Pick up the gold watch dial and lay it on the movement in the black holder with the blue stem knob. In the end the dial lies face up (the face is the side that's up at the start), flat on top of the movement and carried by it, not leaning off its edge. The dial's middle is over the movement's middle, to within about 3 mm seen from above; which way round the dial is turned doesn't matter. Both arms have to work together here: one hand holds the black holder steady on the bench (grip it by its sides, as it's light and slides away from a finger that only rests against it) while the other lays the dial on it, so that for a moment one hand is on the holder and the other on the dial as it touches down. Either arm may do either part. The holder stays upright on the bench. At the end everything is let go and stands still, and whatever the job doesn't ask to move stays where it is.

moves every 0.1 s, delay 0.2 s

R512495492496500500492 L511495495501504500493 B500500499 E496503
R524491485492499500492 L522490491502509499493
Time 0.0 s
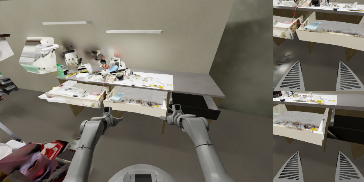C532 R558663415499565576600500501119e549603269 L449664414504566575600498497119e433603267 E500530

R527488486492499499495 L522491489501510499500
R527487485492499499491 L521492487501509500492
R528486483491500500491 L525490487502510500492
R527487486492500499500 L523492487501509499500
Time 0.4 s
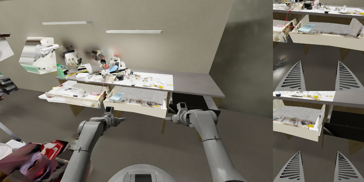C532 R567660408499573568600500502106e555602273 L458659411514563576599497485107e430603265 E500530

R527488485494499500491 L522491488501509499492
R517492491494499500491 L514495492501506500492
R528493487490501496500e580476517 L515495491501507500500
R529491484488501497500e576470520 L519493491501508499500
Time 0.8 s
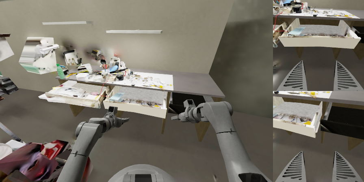C532 R575655403496578563600502503092e568600277 L466655407523561575596497473094e426603262 E500530

R544485479487501496491e579462521 L523489490502509499493
R554481475485501496491e578454520 L526488489502510499493
R557480476486502496500e569454517 L524489489502510499500
R560478477487502496492e561451515 L523489490502510500492
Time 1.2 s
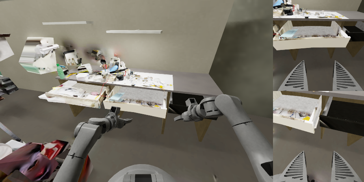C532 R578654398495585553600502506083e587592281 L476652403533560573592496461087e423602262 E500530

R558477480489502496492e551451512 L525488489502511500492
R549479489493502496500 L523488490502509499500
R538482490493501498491 L522486491503509499492
R533485484491500499491 L527486490503511499492
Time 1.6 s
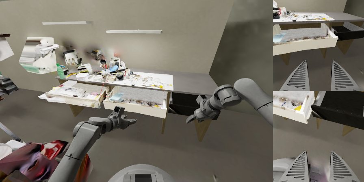C532 R596648389498592539600500505075e606576286 L485648398543558569586496449078e419600262 E500530

R535481489493501499500 L523488491502510499500
R535479490493501499491 L523486492502509499493
R534479488492500499491 L526485490503510499492
R533474495495501499500 L524486491503510499500
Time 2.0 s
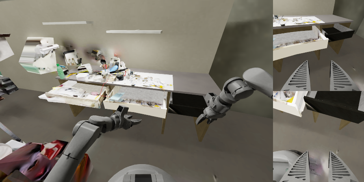C532 R606647380498597524600500506061e615562289 L495643394553555564578497438066e416599264 E500530

R534469500496501499492 L523486492503510500493
R531475494494500499491 L524486491503510500493
R529470500496501499500 L522486492502509499500
R518473508 L513491496501505499500
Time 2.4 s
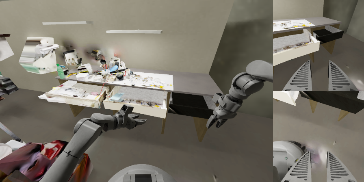C532 R617644371499599510600500507048e619547292 L505639390562553557568498427054e414597266 E500530

R512478509500500500492 L511492497502504500492
R513491495496499500492 L512493495502505500492
R511486502498500500500 L511492496501505499500
R508488502 L509493498501504499500
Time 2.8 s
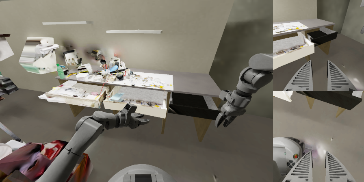C532 R625638370500600506600500507040e620537295 L511636387567552554563499422046e413596269 E500530

R508492499499500500500 L508495498501503500500
R507495496498500500500e498489505 L506496498501503500500
R505495499498500500500 L505497498
R503492506 L505497498500502500500
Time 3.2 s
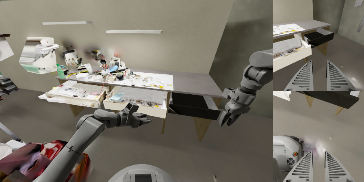C532 R628636368500600502600500506040e619533297 L514634386569551551559500420046e412595270 E500530

R505496502500500499500 L505497498
R505498498499500499500 L504497499501502500500
R506498497e498487504 L504498498
R504498497e499488503 L502498499
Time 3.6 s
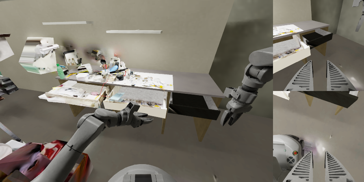C532 R629634369500600502600500507040e619530298 L516633386570551550558500418046e412595271 E500530

R499491512 L501498499
R497497506
R498499502
R498499502
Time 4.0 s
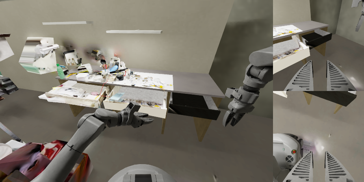C532 R631634368501600501600499507040e619528298 L516633385571550550557500418046e412595271 E500530

R498499502
R499499502
hold
hold
hold
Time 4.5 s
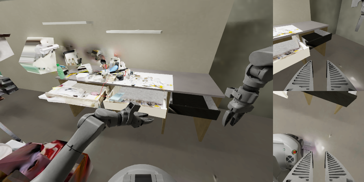C532 R630633368500600501600500507040e618528299 L516633385571550550557501418046e412595272 E500530

hold
B505501501
B510501502
B515502503
B519502503
B520502503
B521503504
B521503504
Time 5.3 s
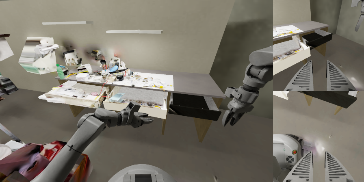C533 R631636365500600501600500506040e619531295 L517636382571550549557501418046e412598269 E500530

B521503504
B521504505
B521504505
B521504504
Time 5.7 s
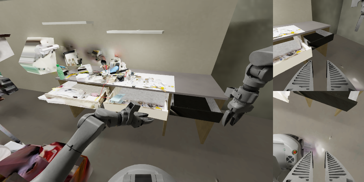C532 R635634364500600501600500506040e623529294 L521634382571550549557501418046e416596268 E500530

B522503504
B522503504
B522503504
B522503505
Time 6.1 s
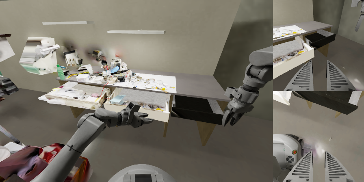C532 R636636362500600501600500507040e625531292 L522635378571550550558501418046e419597264 E500530

B521504505
B521504505
B521504504
B521503504
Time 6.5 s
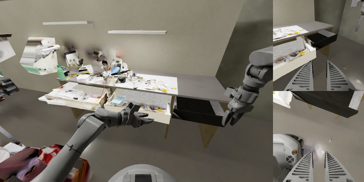C532 R634636365500600501600500508040e623531295 L520636381570550550558501419046e417598266 E500530

B521503504
B521503504
B522503505
B522504505
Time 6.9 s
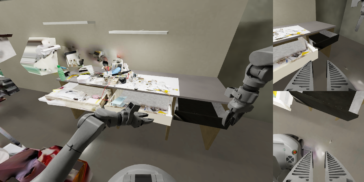C532 R635634363500600501600500506040e622529293 L521633381571550549557500418046e416595268 E500530

B522504505
B522504504
B521503504
B521503504
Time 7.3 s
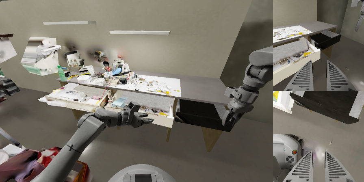C532 R635634364500600501600500506040e623529294 L521634381571550549557500418046e417596267 E500530

B521503504
B521503504
B521504504
B521504505
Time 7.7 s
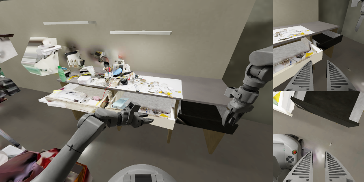C532 R632631364500600501600500507040e620526294 L518630381571550550557500418046e414593267 E500530

B521504505
B522504505
B522503504
B522503504
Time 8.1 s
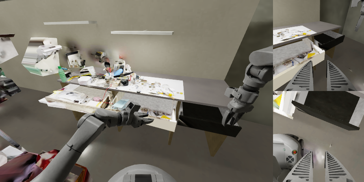C533 R637635365500600501600500508040e626530295 L523634380570550550558500419046e420596266 E500530

B522503504
B521503504
B521503504
B521503504
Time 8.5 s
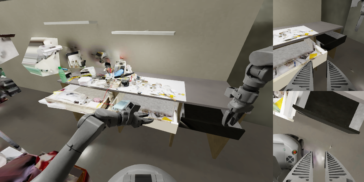C532 R633633366500600501600500507040e622528296 L519633382571550550558500418046e415595268 E500530

B521504505
B521504505
B522504505
B522504504
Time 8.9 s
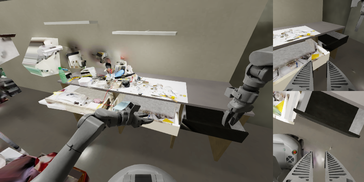C532 R635634366500600501600500507040e623529296 L521633383571550550557500418046e416595269 E500530

B522503504
B522503504
B521503504
B521503504
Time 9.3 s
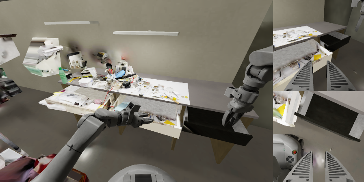C532 R637632365500600501600500507040e625527294 L522632380570550550558500418046e419594266 E500530

B521503505
B521503505
B521504505
B521504504
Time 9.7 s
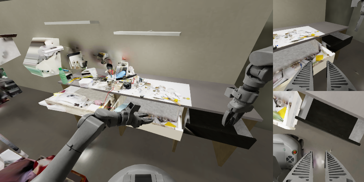C532 R635635366500600501600500507040e624530296 L521634382571550550557500418046e418596268 E500530

B522504504
B522503504
B522503504
B522503505
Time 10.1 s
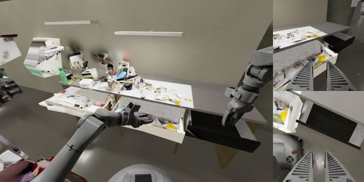C531 R633631369500600501600500508040e622526299 L518631384570550550558500419046e415593269 E500530

B521503505
B521503505
B521503504
B521504504
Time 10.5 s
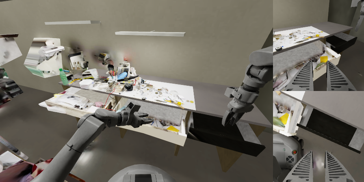C531 R638631366500600501600500508040e626526296 L523631382570550550558500418046e420593267 E500530

B522504504
B522504504
B522503504
B522503504
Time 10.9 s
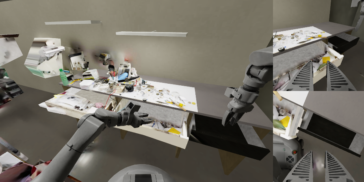C532 R633633369500600501600500507040e622528299 L519632385571550550558500418046e415594271 E500530

B521503505
B521503505
B521503505
B521503504
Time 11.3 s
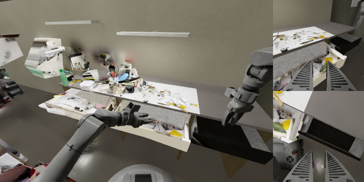C532 R634634363500600501600500507040e623529293 L520634380571550550557500418046e416596266 E500530

B522504504
B522504504
B522504504
B522503504
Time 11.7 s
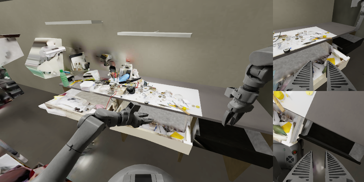C532 R634633364500600501600500508040e623528294 L520633380570550550558500419046e417595265 E500530

B521503505
B521503505
B521503505
B521503504
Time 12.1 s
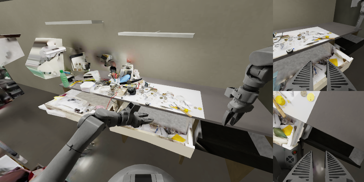C531 R634632365500600501600500506040e622527294 L520632382571550549556500417046e415594269 E500530

B522503504
B522503504
B522504504
B522504505
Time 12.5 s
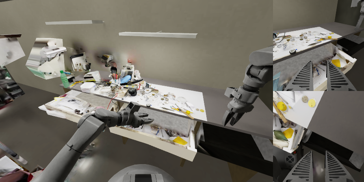C532 R635633368500600501600500508040e624528298 L520632383570550550558500419046e418594268 E500530

B521504505
B521503505
B521503504
B521503504
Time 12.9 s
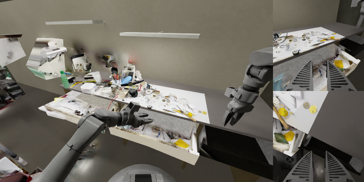C532 R635634367500600501600500508040e624529297 L521634383570550550558500418046e418596268 E500530

B522503504
B522503504
B522503504
B522503504
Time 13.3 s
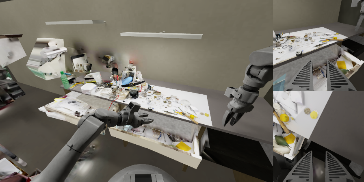C532 R634635363500600501600500506040e622530293 L520635380571550549557500418046e415597267 E500530

B521503505
B521504505
B521504505
B521504504
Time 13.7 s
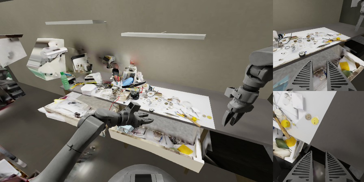C531 R634633364500600501600500506040e621528294 L520633382571550549556500417046e414595269 E500530

B522503504
B522503504
B522503504
B522503505
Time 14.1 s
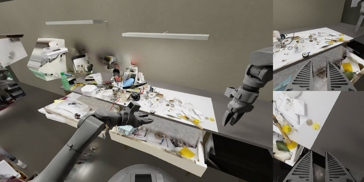C532 R633632366500600501600500507040e621527296 L519632383571550549557500418046e415594269 E500530

B522503505
B521503505
B521503504
B521503504
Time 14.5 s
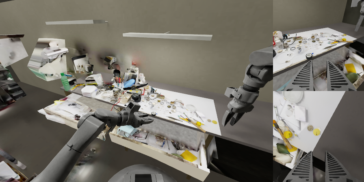C531 R633629368500600501600500506040e621523298 L519628385571550549557500418046e414590272 E500530

B522503504
B522503504
B522504504
B522504504
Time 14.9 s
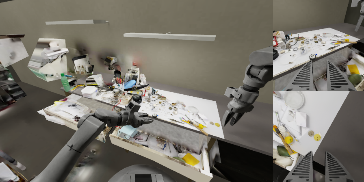C532 R633634367500600501600500507040e621529297 L519634384571550550557500418046e415596270 E500530

B517503504
B512502502
B507502502
hold
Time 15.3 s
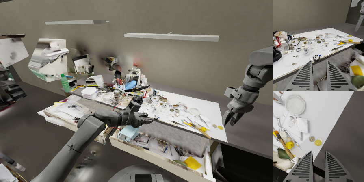C531 R634630372500600501600500509040e624525301 L519630386570550551559500419046e418592270 E500530

hold
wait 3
R499510502499498500500
R499517504499496500500
R499519503499496500500
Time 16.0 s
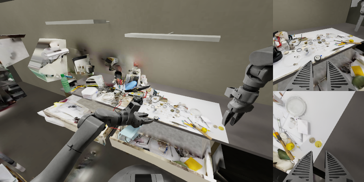C532 R633634363500600501600500507040e621528293 L519633379571550549557500418046e414595266 E500530

R500512501
R500510500499498500500
R500510501e497496504
R500510501500498500500e497495504
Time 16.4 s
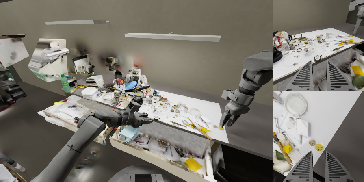C532 R632639364500600500599500511040e619530295 L519633379571550549557500418046e414595266 E500530

R497503509
R497504505501498501500
R498506501
R500507500
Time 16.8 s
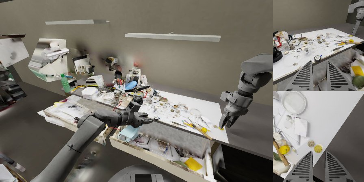C532 R632642365499600501599501514040e618529296 L519633379571550549557500418046e414595266 E500530

R500507499499499500500
R500506500e497497504
R501504499e498496503
R497497505
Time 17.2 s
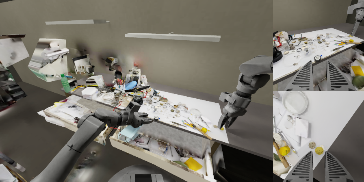C532 R633645364500600499599501515040e618530297 L519633379571550549557500418046e414595266 E500530

R498499502
hold
hold
hold
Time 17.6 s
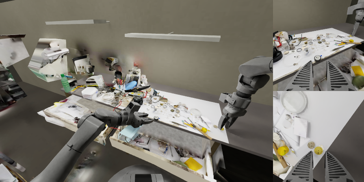C532 R632644365499600500599501515040e617529297 L519633379571550549557500418046e414595266 E500530

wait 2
R500502500
R500504500
R501505500500500499500
R501505500
R499504501
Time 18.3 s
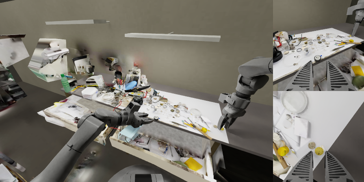C532 R633646365500600500599500515040e617529298 L519633379571550549557500418046e414595266 E500530

R498503502
R499502503
R499501502501500500495
R499500502501500500495e500495501
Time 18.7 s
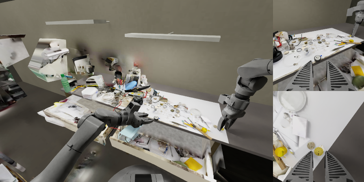C532 R632647365500600499599500515040e617530298 L519632379571550549557501418046e414595266 E500530

R500500503501500500495e499496502
R500500504500499500495
R502503497499500500495
R503502497499500499495
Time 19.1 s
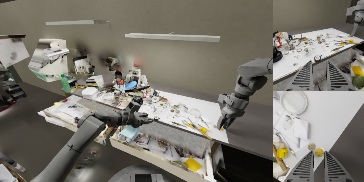C532 R631646367499600501599501515032e617529298 L519632380571550550557501418046e414595266 E500530

R502500498500500499495
R501500498500500500495
R500500498499500500495
R500500499499500500495
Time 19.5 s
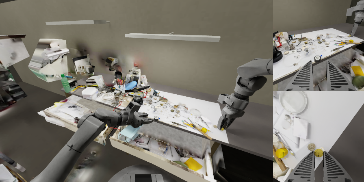C532 R632647366500600501599500515027e617529298 L519632380571550550557501418046e414595266 E500530

R501501499499500500509
R502501498
R501501499
hold
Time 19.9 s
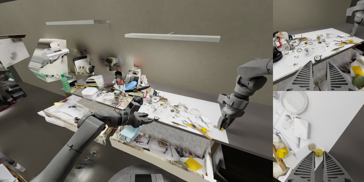C532 R632647367500600501599500515027e617529298 L519632380571550550557501418046e414595266 E500530

hold
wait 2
R500496500 L504503505
R500491500500499500500 L507506509
R494480502501497500500 L512507514500499499500
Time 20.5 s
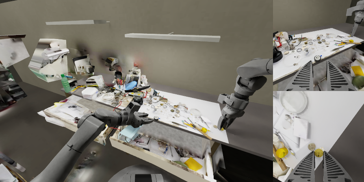C532 R632646366500600500599500515027e617528298 L519633380571551549557500418046e415595267 E500530

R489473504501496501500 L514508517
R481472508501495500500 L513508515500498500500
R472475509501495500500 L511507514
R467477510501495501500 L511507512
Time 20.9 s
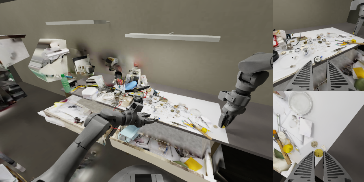C532 R629638366501600500598499520027e617524297 L524637384571551550558499418046e419595271 E500530

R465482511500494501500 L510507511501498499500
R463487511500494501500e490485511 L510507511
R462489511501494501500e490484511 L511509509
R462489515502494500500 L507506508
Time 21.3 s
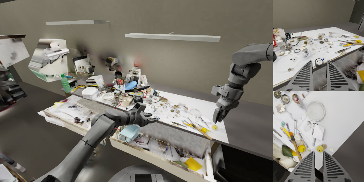C532 R616632368500600498596501527026e615519300 L528641388570550551559499419046e423596273 E500530

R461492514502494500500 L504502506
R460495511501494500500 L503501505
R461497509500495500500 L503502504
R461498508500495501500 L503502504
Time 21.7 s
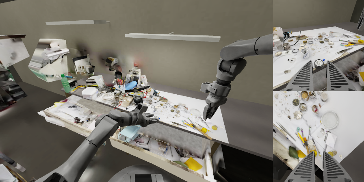C532 R602629373500600501594499534026e611515304 L530643390570550551559499420046e425596275 E500530

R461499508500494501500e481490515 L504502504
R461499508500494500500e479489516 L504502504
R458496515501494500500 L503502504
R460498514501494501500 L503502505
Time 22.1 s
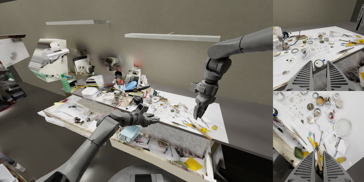C532 R588629374500600499591500541026e605514309 L532644390570550551559499420046e426596276 E500530

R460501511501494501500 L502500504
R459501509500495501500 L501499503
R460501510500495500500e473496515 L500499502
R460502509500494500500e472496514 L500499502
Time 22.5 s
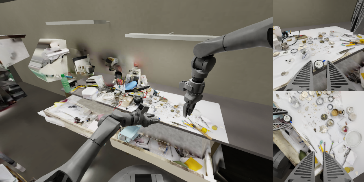C532 R573628379500600500588500548026e596513315 L532645391570550551559499420046e427596276 E500530

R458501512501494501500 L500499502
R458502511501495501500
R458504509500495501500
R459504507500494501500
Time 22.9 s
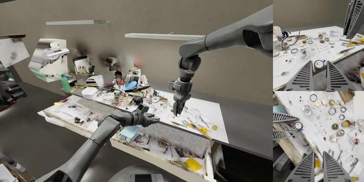C532 R559629382501600500584499554026e585513320 L532644391570550551559499420046e427596276 E500530

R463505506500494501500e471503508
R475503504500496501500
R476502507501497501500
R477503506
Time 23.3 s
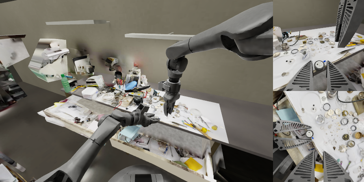C532 R546631384501600500580500560026e576515323 L532644391570550551559499420046e427596276 E500530

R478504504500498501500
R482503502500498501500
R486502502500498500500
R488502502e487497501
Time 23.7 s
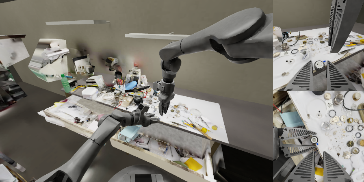C532 R539632386500600500579500561026e570517324 L532644391570550551559499420046e427596276 E500530

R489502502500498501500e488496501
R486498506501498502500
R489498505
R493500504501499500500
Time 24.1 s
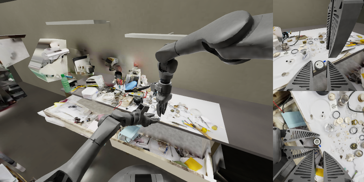C532 R536633386500600499578500563026e566517324 L532644391570550551559499420046e427596276 E500530

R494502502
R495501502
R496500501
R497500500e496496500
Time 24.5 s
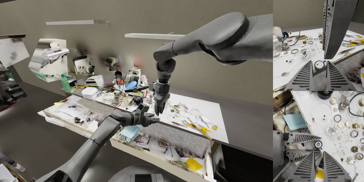C532 R534633387500600500577500563026e564517324 L532644391570550551560499420046e427596276 E500530

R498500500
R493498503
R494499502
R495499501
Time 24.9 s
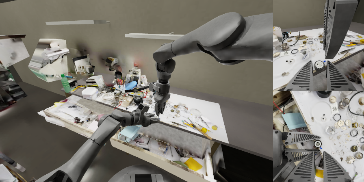C532 R535633387501600500577499563026e563517324 L532644391570550551560499420046e427596276 E500530

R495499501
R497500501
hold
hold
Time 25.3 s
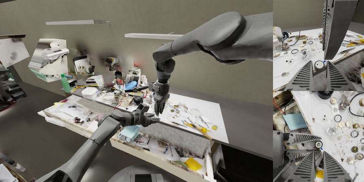C532 R534633387500600500577500563026e564516324 L532644391570550551560499420046e427596276 E500530

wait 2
R511498498500506500500
R524495495500512500500
R537494492499516499500
R539494491499518499500
R528497494500511499500
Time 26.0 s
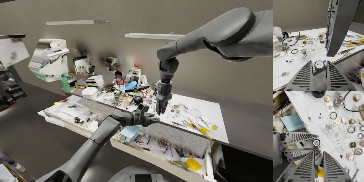C532 R540632386499600501585501552026e570514324 L532644391570550551560499420046e427596276 E500530

R528498494500511499500
R532498493500515500500
R527498497500510499500
R525498497500511499500
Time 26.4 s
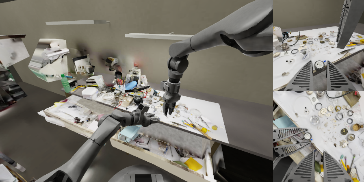C532 R552631382500600500594500534026e579510321 L532644391570550551560499420046e427596276 E500530

R531499493500516500500
R526499496500510499500
R525499496500510500500
R531500493500515500500
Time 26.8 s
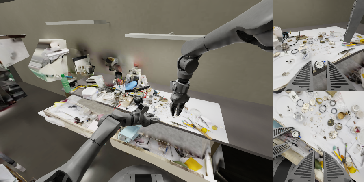C532 R561630381500600500598500519026e587507318 L532644391570550551560499420046e427596276 E500530

R526500495500511499500
R524499496500511499500
R532501493500515500500
R525500495500510499500e524508489
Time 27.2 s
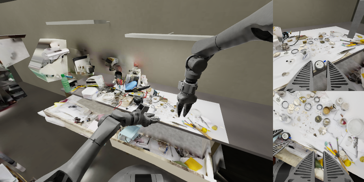C532 R570630378500600500600500501026e594506315 L532644391570550551560499420046e427596276 E500530

R523500495500511500500e525512488
R533505488499516500500
R525505491499511500500
R523502495500511500514e520511488
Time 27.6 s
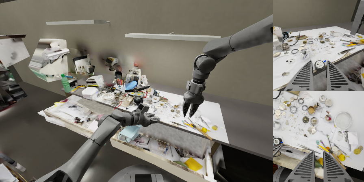C532 R582630376500600500598500482026e602508310 L532644391570550551560499420046e427596276 E500530

R531503492500515500500e526516482
R525505491499511500495
R522505492499511500495
R529505492499516500500
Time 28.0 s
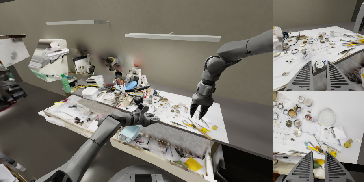C532 R591631374500600501594500467034e610512304 L532644391570550551559499420046e427596276 E500530

R525508489499512500500
R527513484498512501500
R532510489499515500500
R525509490499512500500
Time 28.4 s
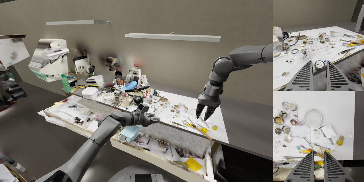C532 R599631373500600501587501451032e617520298 L532644391570550551560499420046e427596276 E500530

R522511489498511500500
R521508492499511500500
R526513487498512499500
R515508492499507500500
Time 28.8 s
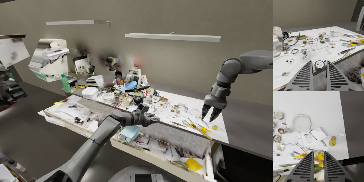C532 R609633371500600501578501437032e621526293 L532644391570550551560499420046e427596276 E500530

R510507493499505500508
R511507495499505500508
R511507495499506500500
R510506495499505500500
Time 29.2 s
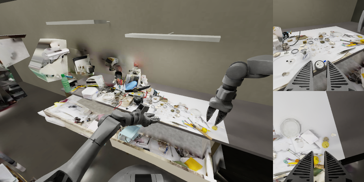C532 R614635369500600501571501430038e622530290 L532644391570550551560499420046e427596276 E500530

R508505496499504500500
R506504497499503499500
R507504496499503499500
R506504496499503500500
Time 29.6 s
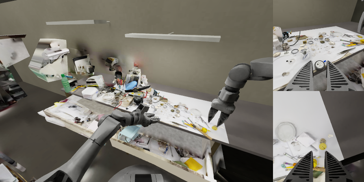C532 R617637368500600502567501426038e623531288 L532644391570550551560499420046e427596276 E500530

R505504496499503500500
R505504496
R503502497
R502501498
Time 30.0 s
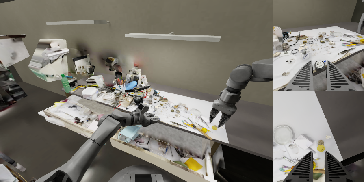C532 R619638368500600502565501424038e624531287 L532644391570550551560499420046e427596276 E500530

R501501498
R501501498
R501501498
R500501498
R500501498
hold
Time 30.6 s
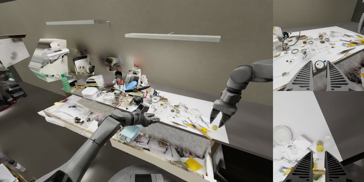C532 R620638367501600501564501423038e624531287 L532644391570550551560499420046e427596276 E500530

hold
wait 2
R502505500
R503509501
R503511502
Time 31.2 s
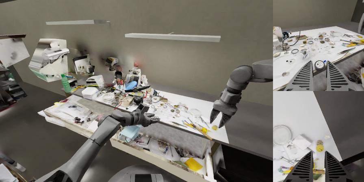C532 R620639367501600501564500423038e623532288 L532644391570550551560499420046e427596276 E500530

R501507502
R501505501
R502505502
R503506502
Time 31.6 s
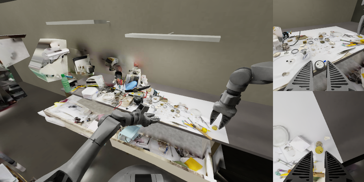C532 R621642367500600500564500423038e623533289 L532644391570550551560499420046e427596276 E500530

R502506501
R502506501
R503507501
R502505501
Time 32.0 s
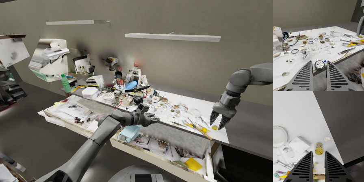C532 R621644368500600501564500423038e622534289 L532644391570550551560499420046e427596276 E500530

R501502500
hold
hold
hold
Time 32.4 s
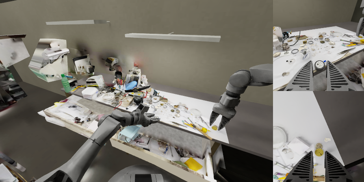C532 R622645368500600500564500423038e622534290 L532644391570550551560499420046e427596276 E500530

hold
R501503500
R501505500500501500500
R501505500
R502505500
R501505501
R501505500
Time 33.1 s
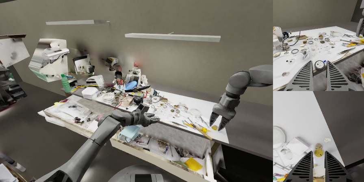C532 R622646368500600501564500423038e622535290 L532644391570550551560499420046e427596276 E500530

R502504500
R502502500
R502501501
R502501501
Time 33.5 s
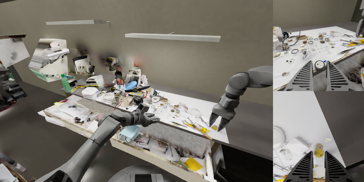C532 R621647367500600500564500423038e622535290 L532644391570550551560499420046e427596276 E500530

R502501501
R502501500
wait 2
R501501500500501500495
R501501500500501500495
R501501501500500500495
R500499500500500500495
R499499500500500500495
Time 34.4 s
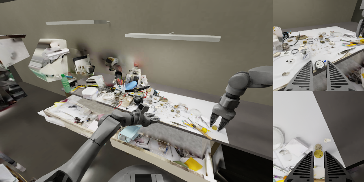C532 R622647368500600501564500423034e622535290 L532644391570550551560499420046e427596276 E500530

R499499500500500500495
R500499500500500500495
R501499500500500500495
R501500500500500500495
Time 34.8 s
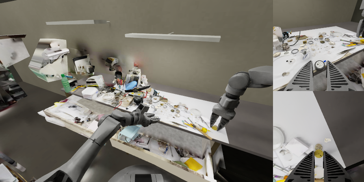C532 R622647368500600501564501423028e622535290 L532644391570550551560499420046e427596276 E500530

R501500500500500500495
R500500500500500500509
hold
hold
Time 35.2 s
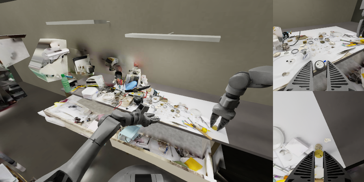C532 R622647368500600501564501423027e622535290 L532644391570550551560499420046e427596276 E500530

hold
R500498500
R500496500
R500493500
R500491500
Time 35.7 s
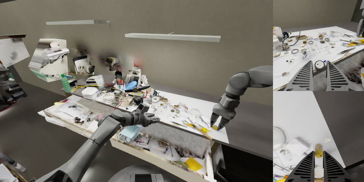C532 R622646368500600501564501423028e622534289 L532644391570550551560499420046e427596276 E500530

R499494500
R498498500
R497500500
R497500500
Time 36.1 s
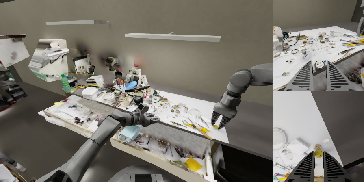C532 R623644368501600501564500423028e622534289 L532644391570550551560499420046e427596276 E500530

R498500499
R498500499
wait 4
R499496500500498500500
R499491500500495500500
R495482502500491500500
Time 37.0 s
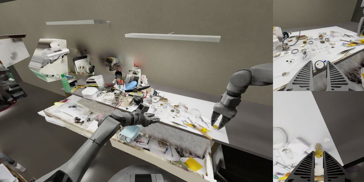C532 R622643367500600501564501423028e622533289 L532644391570550551560499420046e427596276 E500530

R492475504500488499500
R482474507500485499500
R472477510501483500500
R480485508501488500500
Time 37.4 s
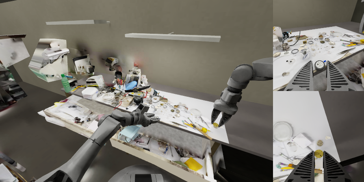C532 R618635368500600500575500434028e622530290 L532644391570550551560499420046e427596276 E500530

R478490508501488500500e493484512 L500500500
R471491509500485500500e490481516
R475487513501488500500
R476492511501488499500
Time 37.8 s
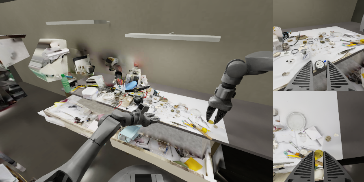C532 R607631370499600500586500450028e620526294 L532644391570550551560499420046e427596276 E500530

R471495509501486499500
R474496507501489500500
R475498506500488500500e487487514
R469498509500485500500e482486519
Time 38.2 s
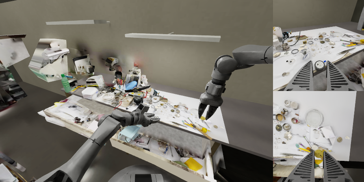C532 R597628373500600500593500464028e615522300 L532644391570550551560499420046e427596276 E500530

R475493512501488500500
R475497509501488500500
R470499509501485500500
R475501505500489500500
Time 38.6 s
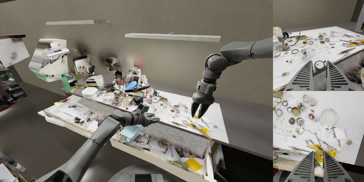C532 R587627375500600501598500481028e610519305 L532644391570550551559500420046e427596276 E500530

R476502505499489499500e483497514
R469501508500485499500e477499518
R475501506500488500500
R475503505500489500500
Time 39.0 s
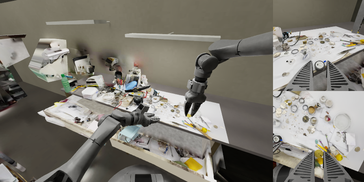C532 R576627378500600501600500499028e604519310 L532644391570550551559500420046e427596276 E500530

R470503507500486500500
R474503504499489500500
R475504503499489500500
R469504507500485500500
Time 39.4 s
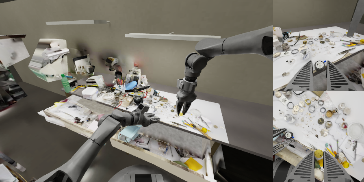C532 R566628380500600501599500515028e596521316 L532644391570550551559500420046e427596276 E500530

R475504504499489500500
R475505502499489500500e476499510
R469505506500485500500e470498511
R473501507500489500500
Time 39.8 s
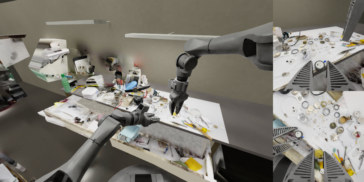C532 R556629382500600500595500532028e587523320 L532644391570550551559500420046e427596276 E500530

R474502505500490500500
R475505505500488500500
R473505503499489501500
R484504500499494500500e484492503
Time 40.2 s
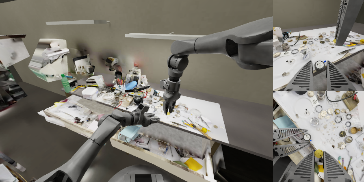C532 R545630385500600501588500548028e578522323 L532644391570550551559499420046e427596276 E500530

R486504501500495500500e486489502
R482498509502493501500
R484500507501494500500
R489502505501496500500
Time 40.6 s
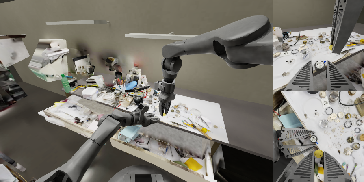C532 R540631385500600500583501556028e572521324 L532644391570550551559499420046e427596276 E500530

R491504503500496500500
R493503503500496500500e491494501
R492503503500497500500e491491501
R488498506501497501500
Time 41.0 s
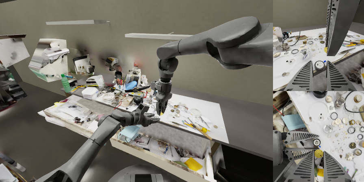C532 R538633385501600499580500560028e568521324 L532644391570550551559499420046e427596276 E500530

R489499505501497501500
R493501504501497501500
R496501504
R498500502
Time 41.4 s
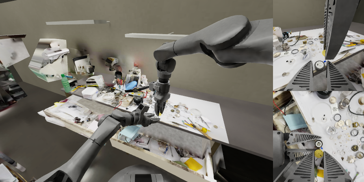C532 R534632387500600500578500562028e565520325 L532644391570550551560499420046e427596276 E500530

R499500502e498496500
R499500502
R494499502
R495500501
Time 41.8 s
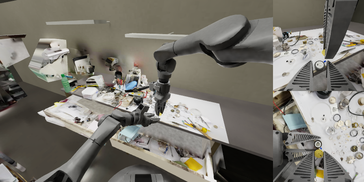C532 R535632387500600500578500563028e565519325 L532644391570550551560499420046e427596276 E500530

R498501501
hold
hold
hold
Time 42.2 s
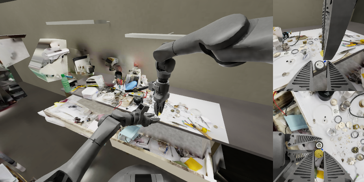C532 R533632387499600500578501563028e564519325 L532644391570550551560499420046e427596276 E500530

hold
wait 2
R497504504
R493507509500502500500
R494513507
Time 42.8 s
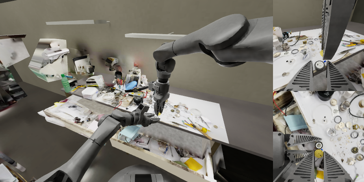C532 R533633388499600500578501563028e563521325 L532644391570550551560499420046e427596276 E500530

R497517501499502499500
R500512499
R501510498
R502510498e498503500
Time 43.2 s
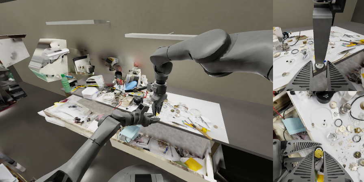C532 R531637391499600501579501561028e558527325 L532644391570550551560499420046e427596276 E500530

R502510498500501499500e498503500
R496506501
R499506499 L500500500500500500495
R500506499 L500500500500500500495
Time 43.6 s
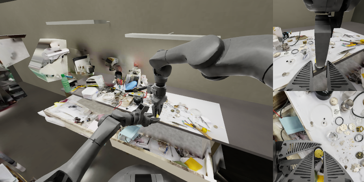C532 R531641390500600501580500560028e557529325 L532644391570550551560499420046e427596276 E500530

R500505500 L500500500500500500495
R500502501 L500500500500500500495
L500500500500500500495
L500500500500500500495
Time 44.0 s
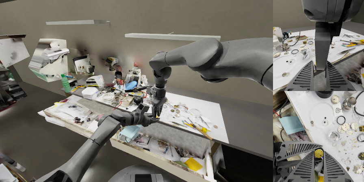C532 R531642390500600500580500560028e557530324 L532644391570550551559500420037e427596276 E500530

L500501500500500500495
L500501500500500500495
L499501500500500500495
L500500500500500500495
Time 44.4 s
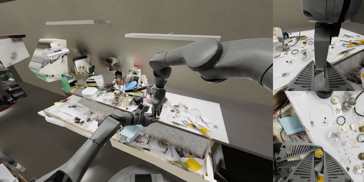C532 R531642390500600500580500560028e557530324 L532644391570550551559500420032e427596276 E500530

R501502500 L500501500500500500509
R500503500
R500503500
R500502500
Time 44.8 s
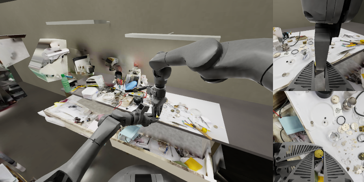C532 R531643390500600500580500560028e557530324 L532644391570550551559500420032e427596276 E500530

R500502500
R500502500
R501502501
R501502501
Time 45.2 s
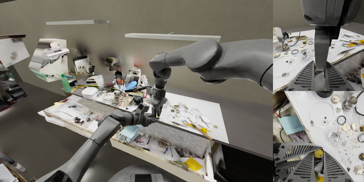C532 R531643390500600500580500560028e557531324 L532644391570550551559500420032e427596276 E500530

hold
Re498496501
Re499496501
hold
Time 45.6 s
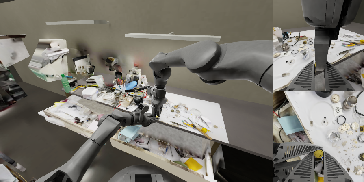C532 R532644390499600500580500560028e557531324 L532644391570550551559500420032e427596276 E500530

hold
hold
hold
R500500499500501500514
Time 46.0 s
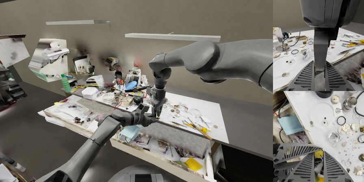C532 R531644391500600501580500560028e556531324 L532644391570549552559500420032e427596276 E500530

R499500499500501500512
R499500499499500500507 L500500500500500500514
R497500498 L500500500500500500514
Re501498501 L500500500500500500508
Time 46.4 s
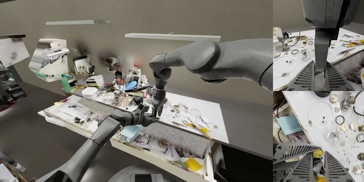C532 R531643390499600500580500560038e556530324 L532644391570550551559500420037e427596276 E500530

Re503497501
R496498502
R499499502
R501497502 L499498500
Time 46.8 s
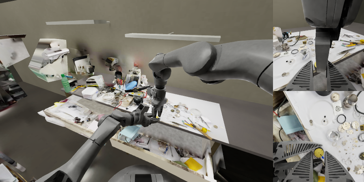C532 R531644390500600500580500560038e555530324 L532644391570550551559500420044e427596276 E500530

R501494501 L498497499
R500486500e506485502 L495493497
R500479500 L493489495
R504473503 L489485490
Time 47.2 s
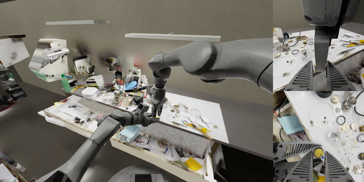C532 R531641390500600500580500561038e556528324 L531642391570550552560500420044e425596275 E500530

R507470503 L486483486
R512471507 L485485484
R515473509 L485487484
R509484506 L492493489
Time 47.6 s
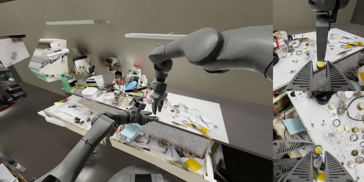C532 R533630392500600500580500561038e556522325 L525636388569549552560500420044e422596272 E500530

R503494502 L499499494
L502500497
L502500498
L502500498
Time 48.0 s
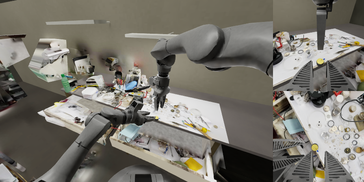C532 R535626393500600500580500560038e557520325 L523634385569550552560500420044e419596270 E500530

hold
hold
hold
hold
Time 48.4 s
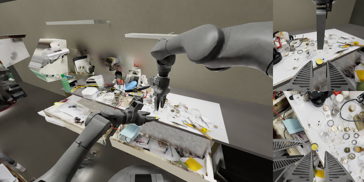C532 R536626393500600500580500560038e557520325 L523634385570550552560500420044e419596270 E500530

hold
hold
hold
hold
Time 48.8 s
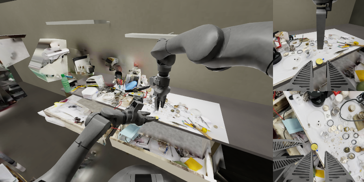C532 R536626393500600500580500560038e557520325 L523634385570550552560500420044e419596270 E500530

hold
hold
hold
hold
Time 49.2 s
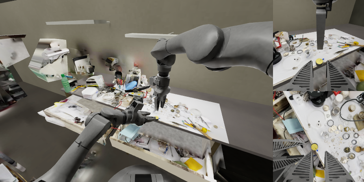C532 R536626393500600500580500560038e557520325 L523634385570550552560500420044e419596270 E500530

hold
hold
hold
hold
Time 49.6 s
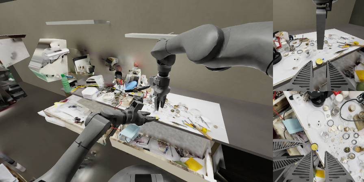C532 R536626393500600500580500560038e557520325 L523634385570550552560500420044e419596270 E500530

done
